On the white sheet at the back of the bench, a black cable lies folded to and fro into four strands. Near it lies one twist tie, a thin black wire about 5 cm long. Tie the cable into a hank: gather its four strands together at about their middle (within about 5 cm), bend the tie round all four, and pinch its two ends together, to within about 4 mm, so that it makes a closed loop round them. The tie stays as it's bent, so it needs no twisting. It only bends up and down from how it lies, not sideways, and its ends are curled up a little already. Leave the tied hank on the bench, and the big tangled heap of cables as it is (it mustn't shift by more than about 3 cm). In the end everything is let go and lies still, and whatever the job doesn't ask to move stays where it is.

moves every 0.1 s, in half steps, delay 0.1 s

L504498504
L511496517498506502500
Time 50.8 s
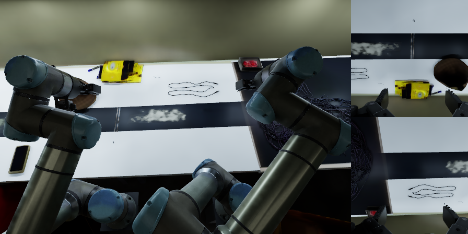C560 R573655371496588547400497496087 L414651365497587549400499496087

L525492538494514506500
L540488561491524509500
L557488580489530511500
L571492599487538513500
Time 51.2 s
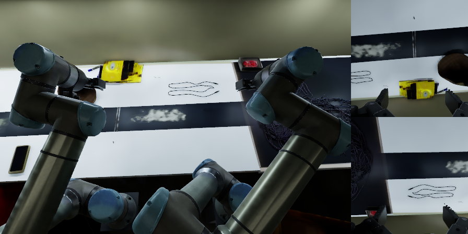C560 R573655371496588547400497496087 L419650373499589546400495506087

L588498614485544515500
L601510629483550517500
L617524640481552517500
L630542649481556517500
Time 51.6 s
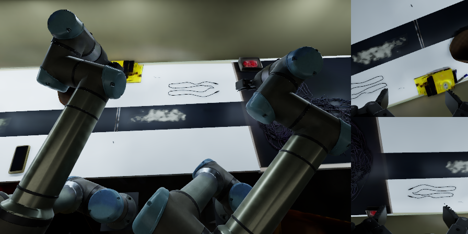C560 R573655371496588547400497496087 L435651394502593537407488534087

L642560652481560517500
L652582649481562517500
L661604643479564515500
L665626636479564513500
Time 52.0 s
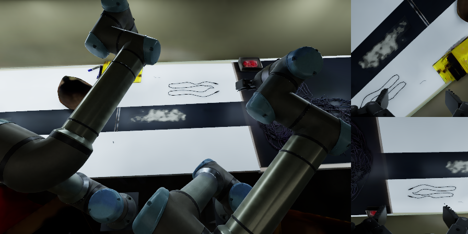C560 R573655371496588547400497496087 L458660418503596526424485564087

L666644624479564513500
L663658607481562511500
L658668591481560509500
L647674572481558507500
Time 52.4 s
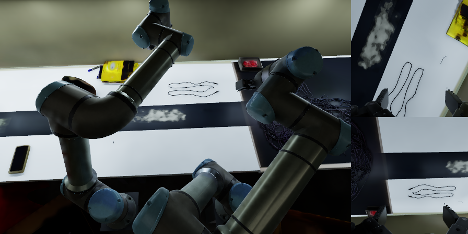C560 R573655371496588547400497496087 L491689443503599511461491592087

L637676555481554507500
L622670540484548505500
L604656527486542503500
L585638516488536503500
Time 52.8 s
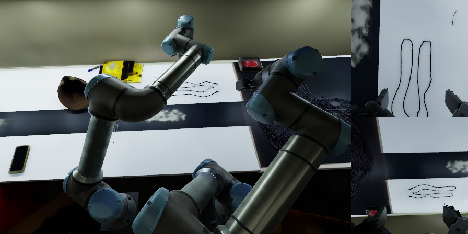C560 R573655371496588547400497496087 L515720453501600499493501600087

L568616507490530501500
L550588503492522501500
L530554500494514500500
L514522501498506500500
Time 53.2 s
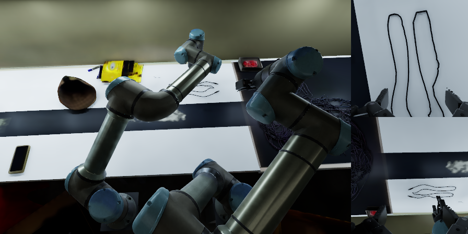C560 R573655371496588547400497496087 L527740455499600493511507599087

L502506498
hold
hold
L502494502
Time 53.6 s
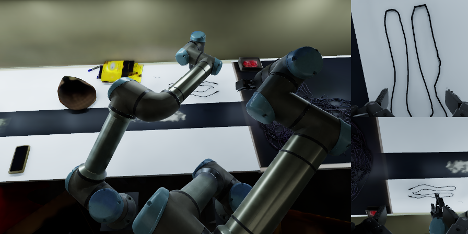C560 R573655371496588547400497496087 L528742454499600492513508599087

L502496502
L502496502
hold
hold
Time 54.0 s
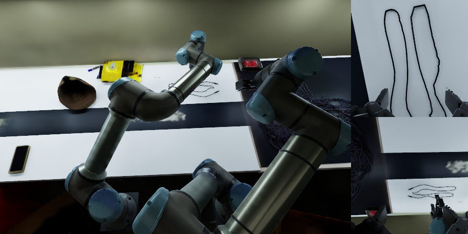C560 R573655371496588547400497496087 L528742455499600492513508599087

L500512500
L502524502
L502532504
L502534504
L500530502
L500528502
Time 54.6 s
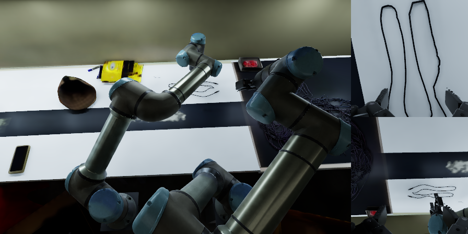C560 R573655371496588547400497496087 L528746455499600492513508599087

L500526502
L500524502
L500520502
L500520502
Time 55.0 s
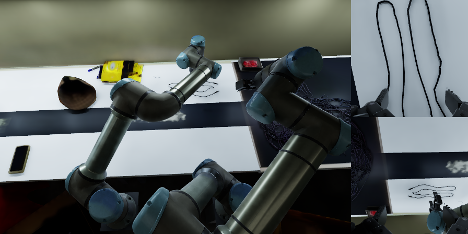C560 R573655371496588547400497496087 L529750456499600492513508599087

L500520502
L500518502
L500514502
L498512500
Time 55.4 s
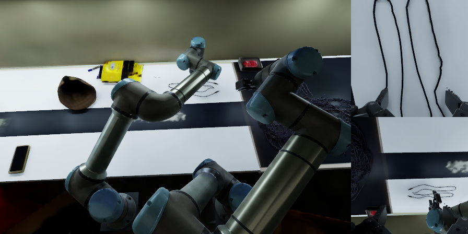C560 R573655371496588547400497496087 L529752456499600492513508599087

L498512500
L498512500
L500512502
L498512500
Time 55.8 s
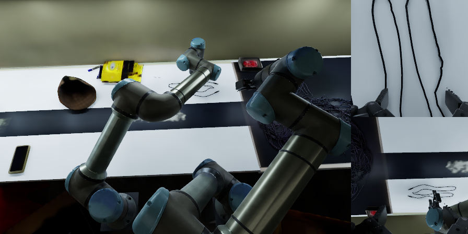C560 R573655371496588547400497496087 L529753456499600492513508599087

L498512500
L498510500
L500508502
L498510500
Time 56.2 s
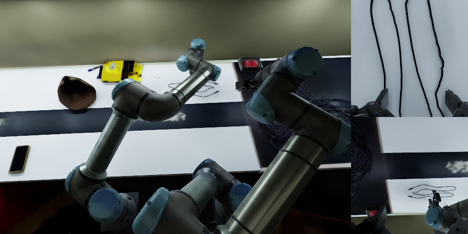C560 R573655371496588547400497496087 L529754456499600492513508599087

L498512500
L498510500
L500508500
L498510500
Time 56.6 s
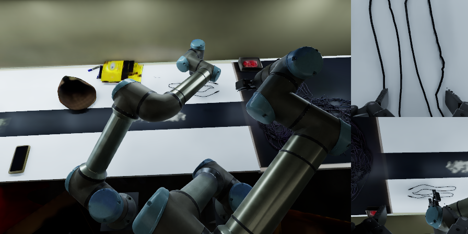C560 R573655371496588547400497496087 L529755456499600492513508599087

L498512500
L498510500
L498508500
L498506500
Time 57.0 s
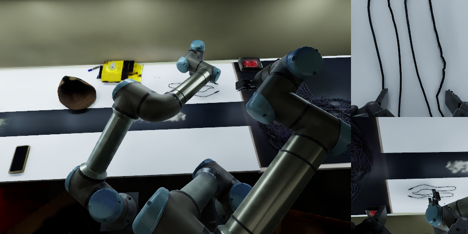C560 R573655371496588547400497496087 L529757456499600492513508599087

hold
hold
hold
hold
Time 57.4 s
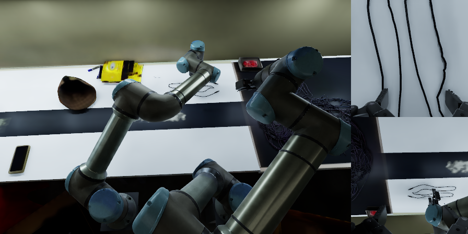C560 R573655371496588547400497496087 L529757456499600492513508599087

hold
L500504500
L500508500
L500508498
L500504494
L499500488
L499498482
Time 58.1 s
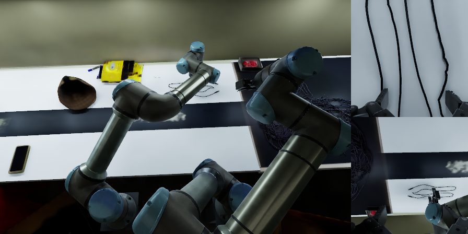C560 R573655371496588547400497496087 L528759455499600492513508599087

L499498480
L499496482
L499498484502500500500
L501498486504500500500
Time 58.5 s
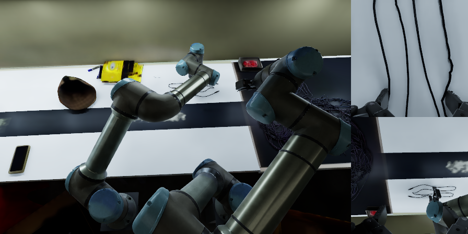C560 R573655371496588547400497496087 L528759452499600492513508599087

L501500486506500500500
L501498490
L500500496508500499500
L502500502510500497500
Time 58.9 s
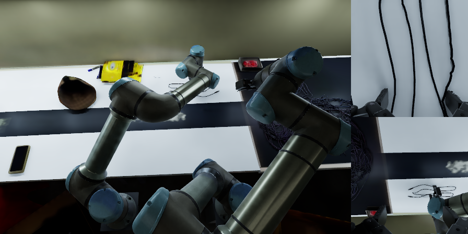C560 R573655371496588547400497496087 L528759451499600495513505599087

L502498502510500499495
L504492502504500500495
L504490504500500500489
L502490502500500500494
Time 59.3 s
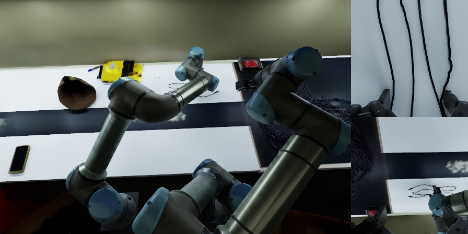C560 R573655371496588547400497496087 L528759451500600500513500599082

L502492504500500500489
L500492504500500500494
L504490504500500500488
L502494504500500500493
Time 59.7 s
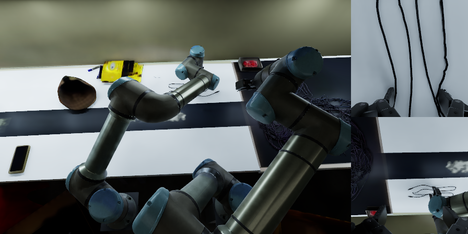C560 R573655371496588547400497496087 L528758452500600500513500599071

L502494504500500500485
L502494504500500500492
L502494504500500500485
L500496506500500500493
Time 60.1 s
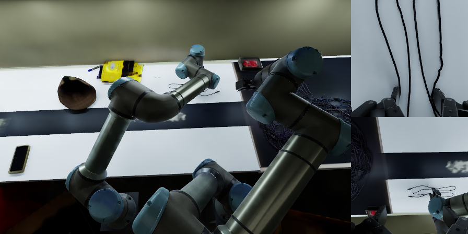C560 R573655371496588547400497496087 L528757452500600500513500599056

L500496504500500500483
L500496502500500500491
L500496500500500500482
L502496500500500500490
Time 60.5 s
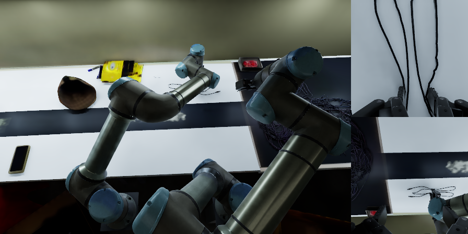C560 R573655371496588547400497496087 L528756453500600500513500599040

L500496500500500500482
L500494500500500500490
L500496500500500500484
L500496500500500500492
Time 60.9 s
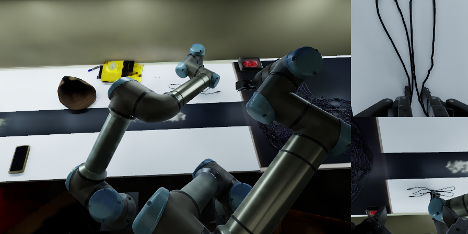C560 R573655371496588547400497496087 L528756453500600500513500599022

L500496500500500500493
hold
hold
hold
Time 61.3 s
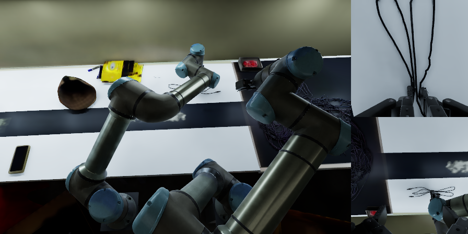C560 R573655371496588547400497496087 L528756453500600500513500599015

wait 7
L500498500
L500500500
hold
L500502500
hold
L500504500
hold
hold
hold
hold
L500500500
L500498500
L500498500500500500485
L500500500500500500485
L500500500500500500485
hold
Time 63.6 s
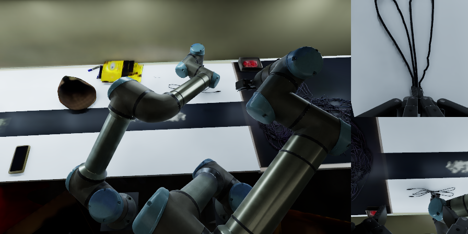C560 R573655371496588547400497496087 L528756453500600500513500599002

hold
hold
hold
hold
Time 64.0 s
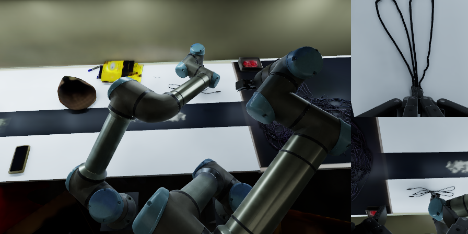C560 R573655371496588547400497496087 L528756453500600500513500599002

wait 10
L500492500
L500484500
L500484500500500500524
L502486502502500500524
L502492502502500500523
L502494500500500500511
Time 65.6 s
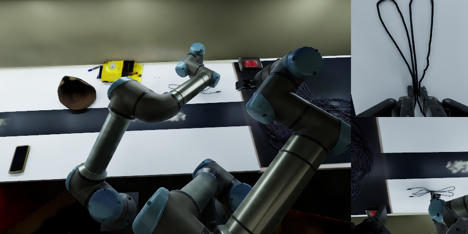C560 R573655371496588547400497496087 L528755453499600499513501599014

L502496498
L502498498
L500504500
L500506500
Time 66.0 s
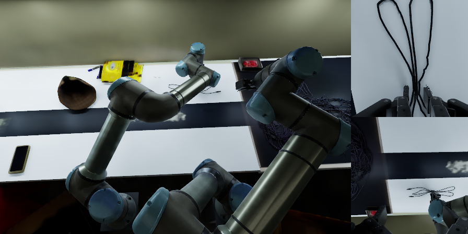C560 R573655371496588547400497496087 L528754453499600499513501599025

L500506500
L500508500
L500506500
L500504500
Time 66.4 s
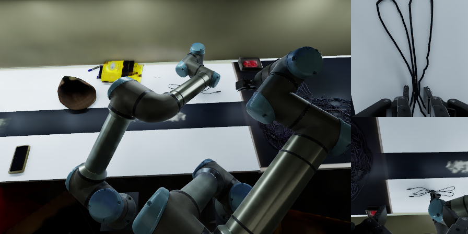C560 R573655371496588547400497496087 L528755453500600499513501599025

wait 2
L498504500
L496504500
L494504500
L494504502
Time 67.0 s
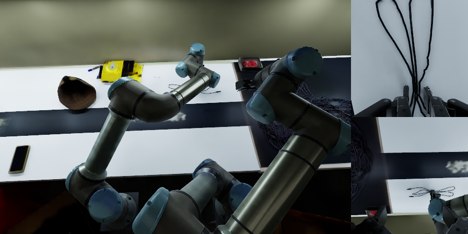C560 R573655371496588547400497496087 L528756453499600499513501599025

L494502502
L494502502
L494502500
hold
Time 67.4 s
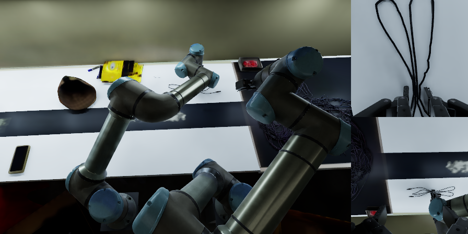C560 R573655371496588547400497496087 L527756453499600499513501599025

L498500500
hold
hold
L498500500
L498502500
hold
hold
hold
hold
hold
hold
L500502500
hold
L500504500
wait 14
L500502500
L500502500500500500495
L500502500500500500495
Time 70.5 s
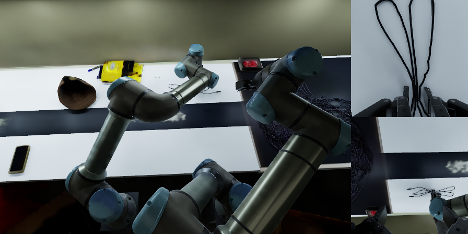C560 R573655371496588547400497496087 L527757453500600500513500599025

L500502500500500500495
hold
hold
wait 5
L500502498500500500479
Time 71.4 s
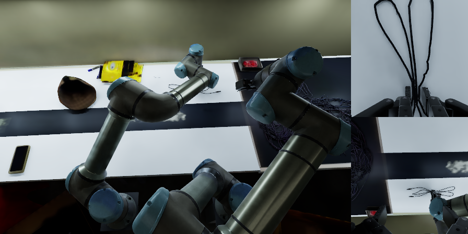C560 R573655371496588547400497496087 L527756453500600500513500599020

L500502498500500500479
L500502498500500500480
L500502496500500500493
L500502496500500500493
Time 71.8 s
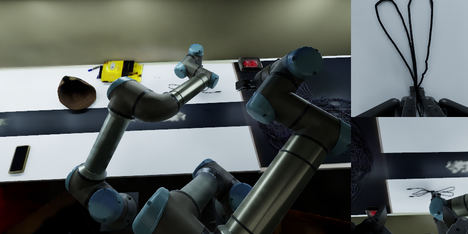C560 R573655371496588547400497496087 L527757453500600500513500599007

L500502496498500500493
hold
hold
hold
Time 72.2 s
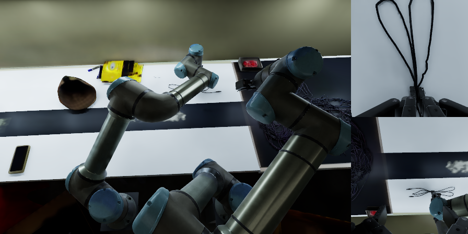C560 R573655371496588547400497496087 L527757453500600500513500599007

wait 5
L500502500
L500500500
L500492500
L500482500
L500482500500500500514
L502482502502500500506
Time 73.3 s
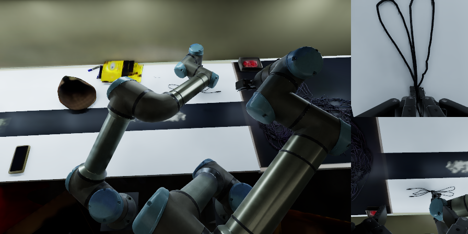C560 R573655371496588547400497496087 L526756453499600499513501599007

L502492502502500498506
L502496502
hold
L502496502
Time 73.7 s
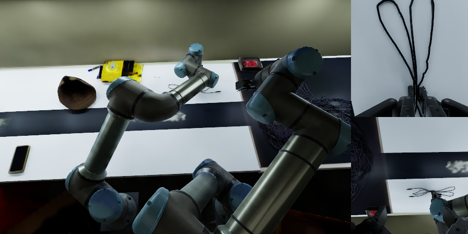C560 R573655371496588547400497496087 L526756453500600499513501599012

L502498502
L502500502
L502502502
hold
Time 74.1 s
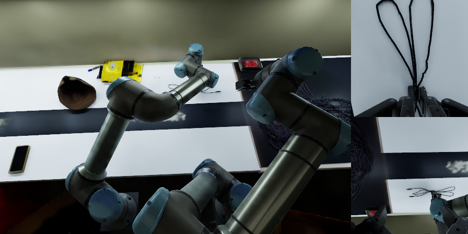C560 R573655371496588547400497496087 L527756453500600500513500599012

L500504500
L500502500
L502502500
L502502500
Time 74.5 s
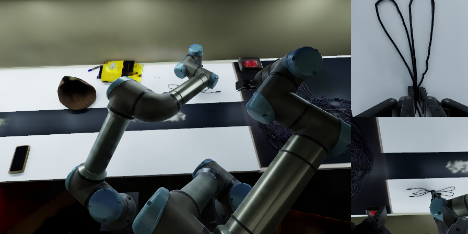C560 R573655371496588547400497496087 L527756453500600500513500599012

hold
L500502502
L500502500500500500487
L500502500500500500487
L500502500500500500488
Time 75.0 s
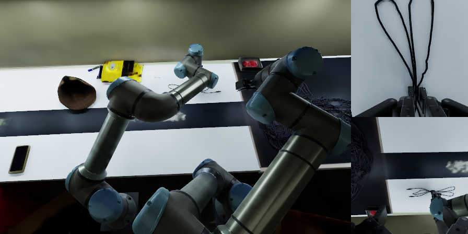C560 R573655371496588547400497496087 L527756453500600500513500599009

L500502500500500502493
L500502500500500502493
L500502500500500500495
L500502498500500500495
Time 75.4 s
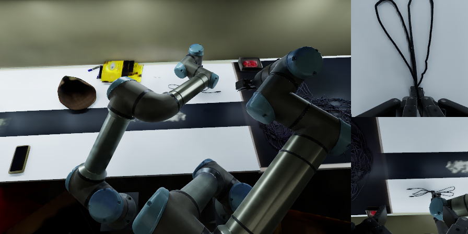C560 R573655371496588547400497496087 L527757453500600500513500599004

L500502498500500500495
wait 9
L500500498
L500488498
L500476498
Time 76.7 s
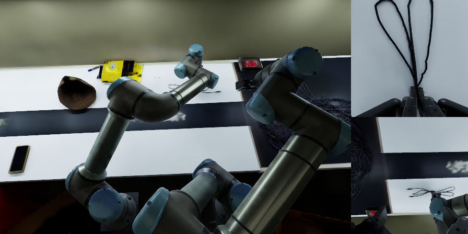C560 R573655371496588547400497496087 L527757453500600500513500599004

L502474500
L504468502
L504470502
L502474502
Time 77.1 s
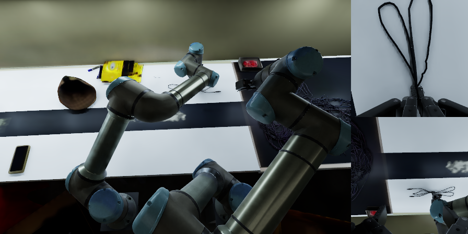C560 R573655371496588547400497496087 L526754453499600499513501599004

L504484502
L502492502
L502492502
L502494502
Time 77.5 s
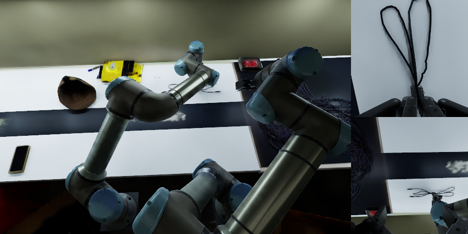C560 R573655371496588547400497496087 L526752453499600500513501599004

L502496502
hold
hold
hold
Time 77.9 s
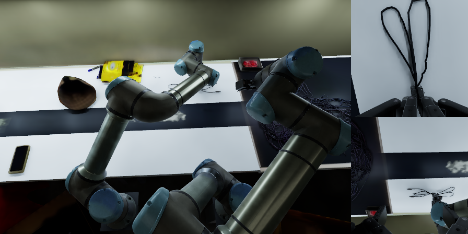C560 R573655371496588547400497496087 L527751453500600500513500599004

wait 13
L496500502500496500495
L485500509500488500495
L469500520500476500495
L450500533500464500495
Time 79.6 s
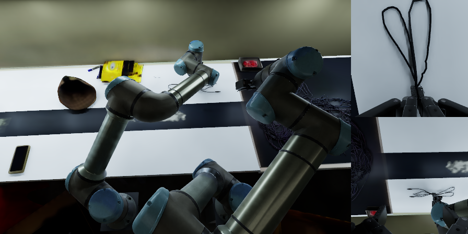C560 R573655371496588547400497496087 L525751454500600500508500600004

L435504542498452500495
L421504547498442500495
L410504552500434500495
L400506551500430500495
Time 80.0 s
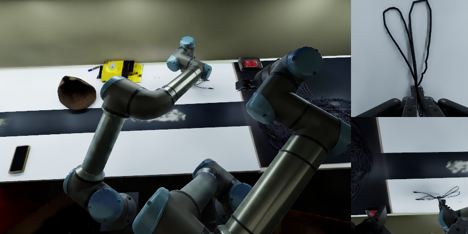C560 R573655371496588547400497496087 L514750462500600500478500597004

L394506553500426500495
L390504553498424500495
L388504549498424500495
L389506545498428500495
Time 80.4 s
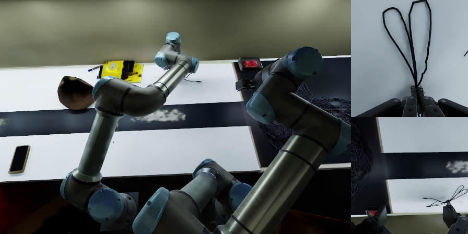C560 R573655371496588547400497496087 L497750470500600501441500581004

L393506537498432500495
L402506533498436500495
L414506526500444500495
L426506521500454502495
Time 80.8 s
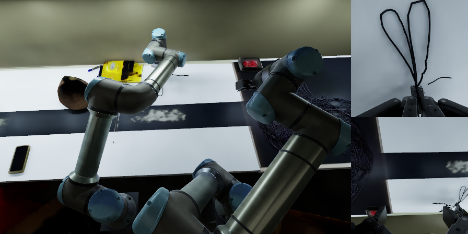C560 R573655371496588547400497496087 L476750479500600500410500543004

L445504514500466502495
L463504510498478500495
L484506503498490500495
L494506500
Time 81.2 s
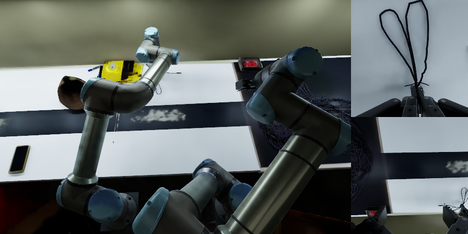C560 R573655371496588547400497496087 L467750482500600500403500525004

L498506498
L498506498
L500506498
L500506498
L500504498
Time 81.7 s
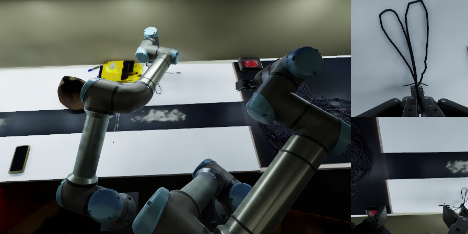C560 R573655371496588547400497496087 L467750482500600500403500524004

hold
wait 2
L498512496
L498524494500496500495
L498528494
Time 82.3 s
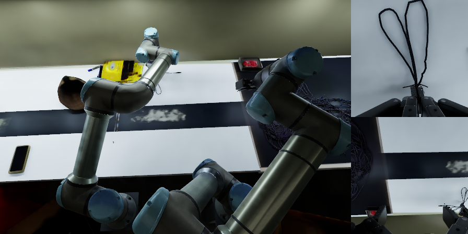C560 R573655371496588547400497496087 L467752481500600500403500524004

L500518498
L500512498
L500506500500500500514
L500502500500500500506
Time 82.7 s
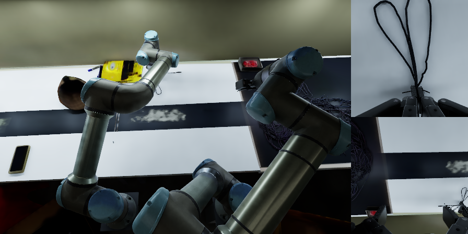C560 R573655371496588547400497496087 L467755480500600500402500522004

L500488500500500500506
L500474500
L500464502
L502466504
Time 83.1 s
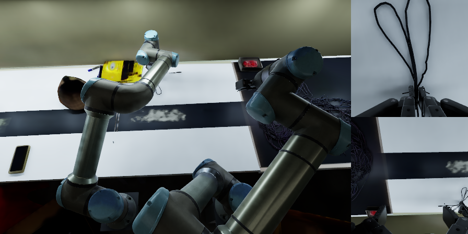C560 R573655371496588547400497496087 L467754480499600499402500522010

L500480502502500498489
L500488502502500498489
L500500502502500500490
L500508502
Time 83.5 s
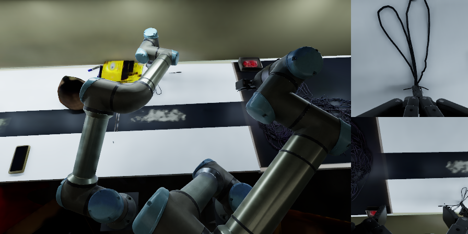C560 R573655371496588547400497496087 L467751480500600500402500522000

L500514502
L500518500
L500514500
L500512500
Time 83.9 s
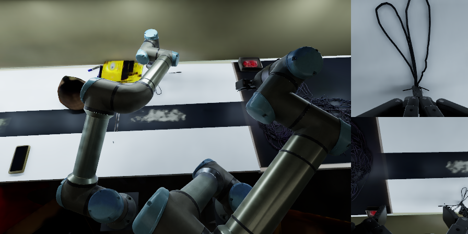C560 R573655371496588547400497496087 L467753480499600500402499522000

L500510500
L500508500
L500504500
L500500500
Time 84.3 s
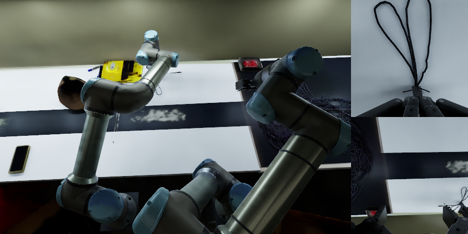C560 R573655371496588547400497496087 L467754481500600500402499522000

L498496500
L498494500500500500540
L500496500500500500540
L500496500500500498540
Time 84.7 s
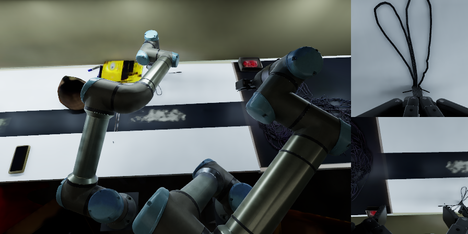C560 R573655371496588547400497496087 L467754480499600500402499522006

L500498500500500498540
L500500502500500500531
L498502502500500500519
L498502502500500500506
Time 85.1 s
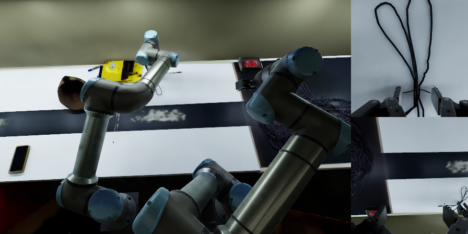C560 R573655371496588547400497496087 L467755480500600500402500522053

L500504500
L498504502
L498506502
L498506500
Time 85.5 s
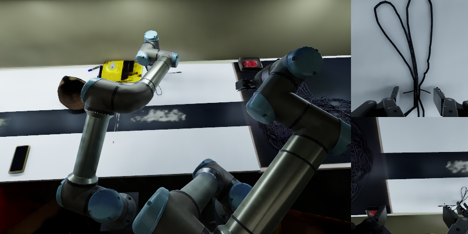C560 R573655371496588547400497496087 L467755480500600499402500522056

L498506500
L498504500
L500502502
L500504502
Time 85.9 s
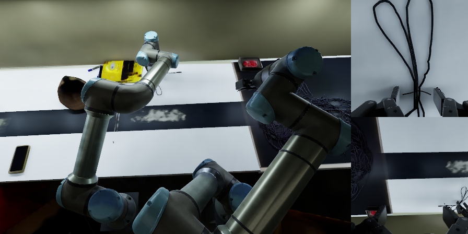C560 R573655371496588547400497496087 L467756480500600499402500522056

L498506502
L498506502
L500504502
hold
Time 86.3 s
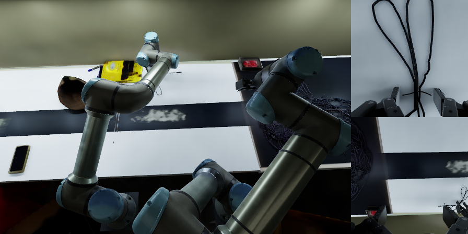C560 R573655371496588547400497496087 L467757480500600499402500522056

L498504500
hold
hold
hold
hold
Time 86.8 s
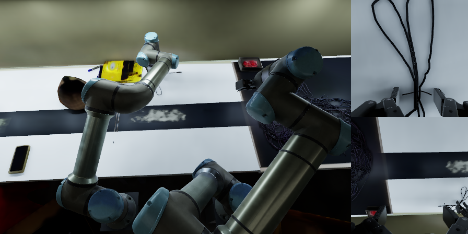C560 R573655371496588547400497496087 L467757481500600500402500522056

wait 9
L498498498
L498494498
L498494498500500500488
L498494500500500500488
L500496500500500500488
hold
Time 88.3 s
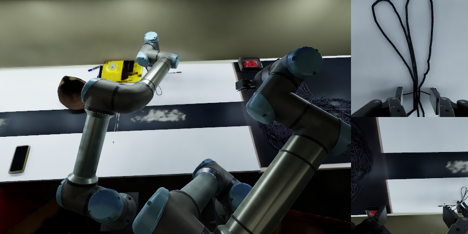C560 R573655371496588547400497496087 L467757480500600500402500522045

hold
hold
L500492500502500502493
L500486500502500506493
L500482500503500508486
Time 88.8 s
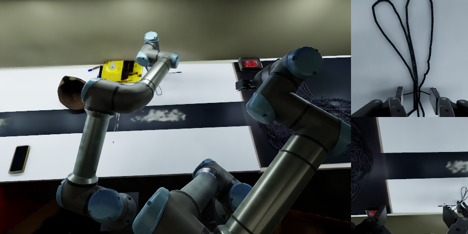C560 R573655371496588547400497496087 L467757480500600499402500522044

L500486500501500508490
L500486500501500508484
L500484502501500508491
L500488502503500512482
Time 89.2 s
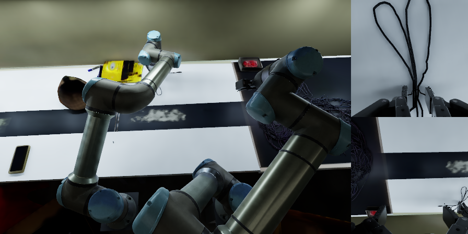C560 R573655371496588547400497496087 L467755480495600501403495522030

L500490502505500514491
L502490502505500510491
L500494500
L500494502
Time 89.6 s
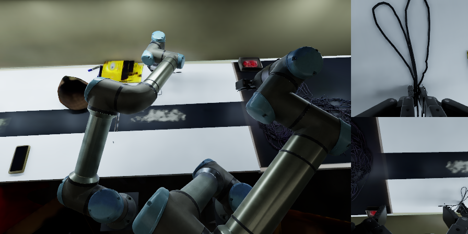C560 R573655371496588547400497496087 L467754480487599503403487522013

L500494500
L500494502
L500494502
L500496502
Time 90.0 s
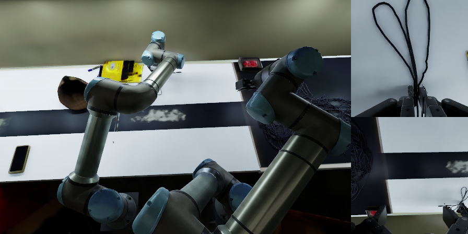C560 R573655371496588547400497496087 L467754480487599503403487522012

hold
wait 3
L500494500500500500495
L500488500500500500495
L500490500498500500490
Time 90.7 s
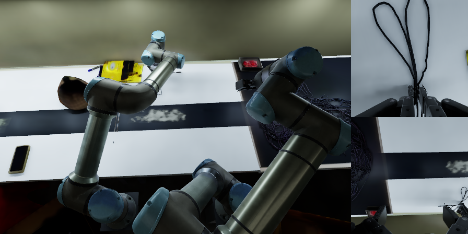C560 R573655371496588547400497496087 L467753480487599503403487522012

L500494500500500500495
L500500500500500500495
L500506498
hold
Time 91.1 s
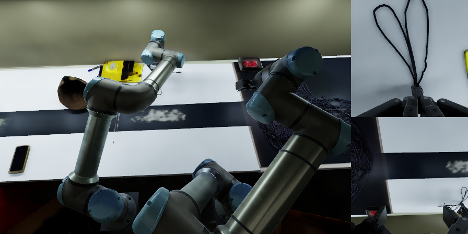C560 R573655371496588547400497496087 L467752480487599503403487522002

hold
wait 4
L500504500
L500504500
L500506500
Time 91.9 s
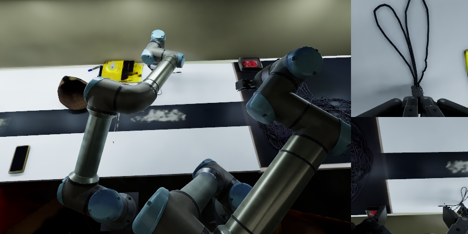C560 R573655371496588547400497496087 L467752480487599503403487522002

L500504500
L500506500
L500504500500500500531
L500502500500500500531
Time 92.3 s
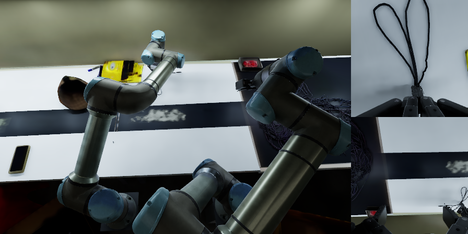C560 R573655371496588547400497496087 L467752480487599503403487522003

L500496500500500500531
L500492500500500500518
L500492500500500500505
L500492502
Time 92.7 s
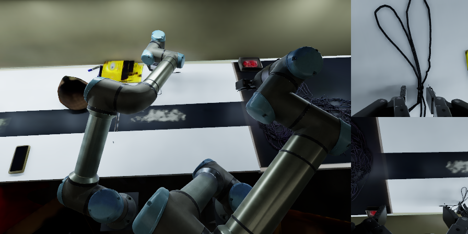C560 R573655371496588547400497496087 L467752480487599503403487522034

L500492502
L500492502
L500494500
L500494502
L500496500
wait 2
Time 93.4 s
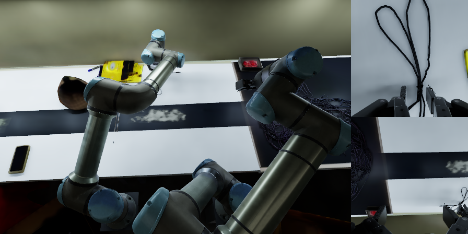C560 R573655371496588547400497496087 L467751480487599503403487522033

hold
hold
L496500502501500508492
L494502502503500514492
L492502499503500516492
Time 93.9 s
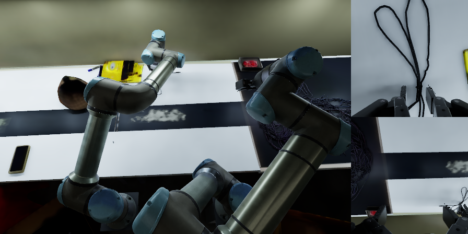C560 R573655371496588547400497496087 L466751481485599504404484522029

L494506498503500514500
L492506497501500514500
L494506498501500512500
L496506500502500506492
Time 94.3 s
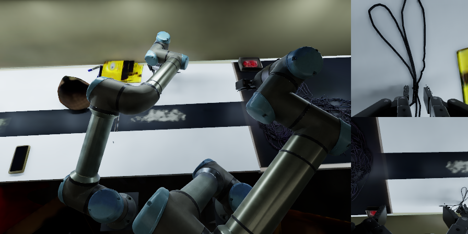C560 R573655371496588547400497496087 L465751481475597506406475521025

L500512498500500502492
L502510500500500500492
L502504500
L500506498500500500494
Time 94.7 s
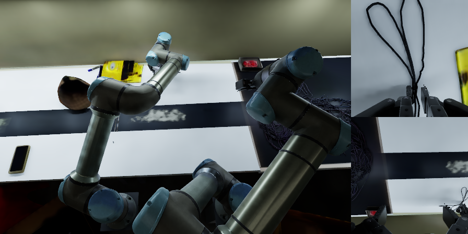C560 R573655371496588547400497496087 L465752481474596506406473521017

L500506498498500502494
L500506498498500502484
L500502500500500500490
L500504498500500500490
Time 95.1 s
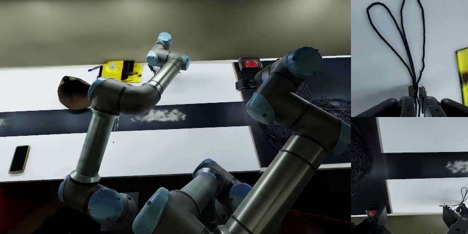C560 R573655371496588547400497496087 L465752481473596506406473521006

hold
hold
hold
hold
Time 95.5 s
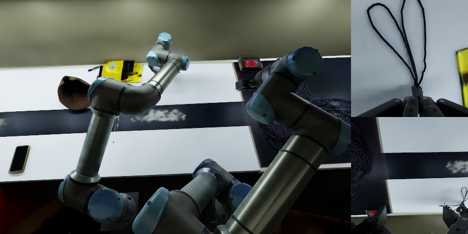C560 R573655371496588547400497496087 L465752480473596506406473521001

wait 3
L500500500500500500528
L500500500500500500528
L500500500500500500527
L500500500500500500515
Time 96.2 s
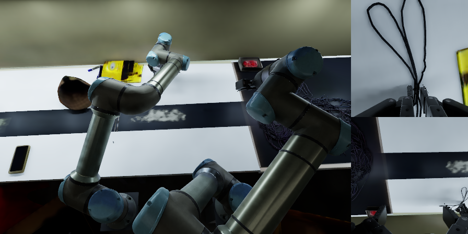C560 R573655371496588547400497496087 L465753480473596506406473521021

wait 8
L500496500
L500490500
L500492500
L500492502
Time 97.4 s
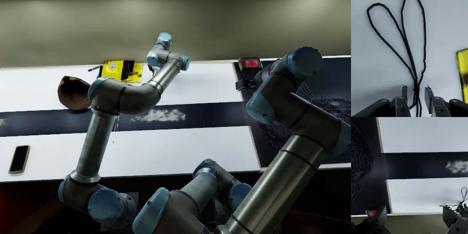C560 R573655371496588547400497496087 L465753480473596505406473521029

L500492502
L500492502
L500494500
L500494500
L500496500
hold
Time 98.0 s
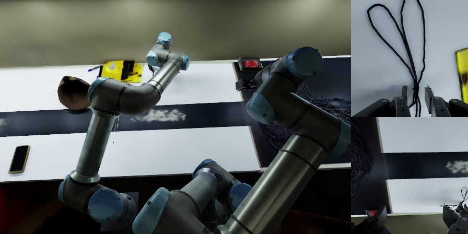C560 R573655371496588547400497496087 L465752480473596506406473521029

hold
hold
L500488500498500494530
L500476500499500490530
L500466502497500486530
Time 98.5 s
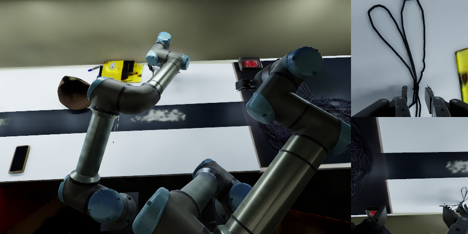C560 R573655371496588547400497496087 L465751480475597505406474522036

L500464502497500486517
L500466502497500486500
L500466500497500486500
L500478502499500490500
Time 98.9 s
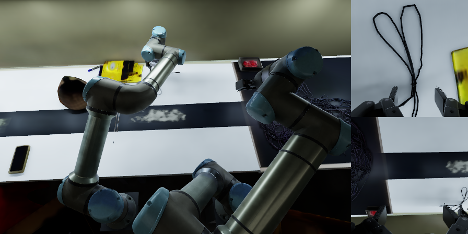C560 R573655371496588547400497496087 L465745480484599503404483522060

L500476502499500490500
L500474502499500490500
L498466500497500486500
L498466500497500486500
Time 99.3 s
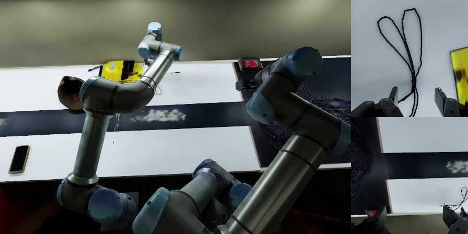C560 R573655371496588547400497496087 L465741480489599502403489522060

L500466500497500486500
L500466502497500486500
L500480502499500492500
L498490502
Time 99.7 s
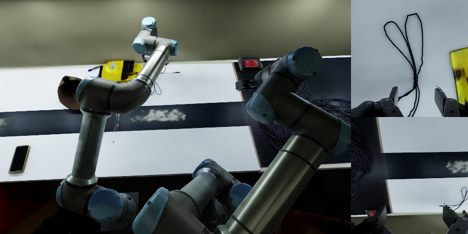C560 R573655371496588547400497496087 L465734480499600500402499522060

hold
hold
hold
hold
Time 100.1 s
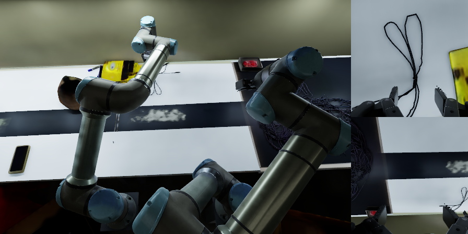C560 R573655371496588547400497496087 L465734480499600500402499522060

hold
hold
hold
hold
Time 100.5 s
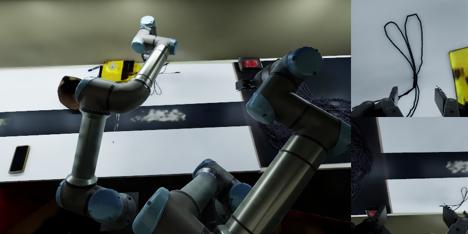C560 R573655371496588547400497496087 L465734480499600500402499522060

hold
hold
hold
hold
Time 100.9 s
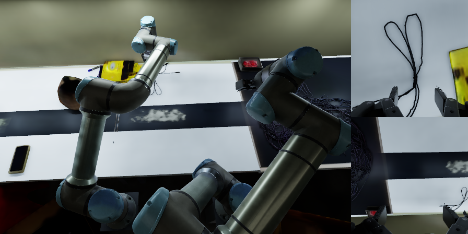C560 R573655371496588547400497496087 L465734480499600500402499522060

hold
hold
hold
hold
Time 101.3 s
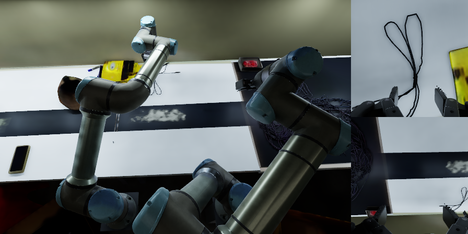C560 R573655371496588547400497496087 L465734480499600500402499522060

done
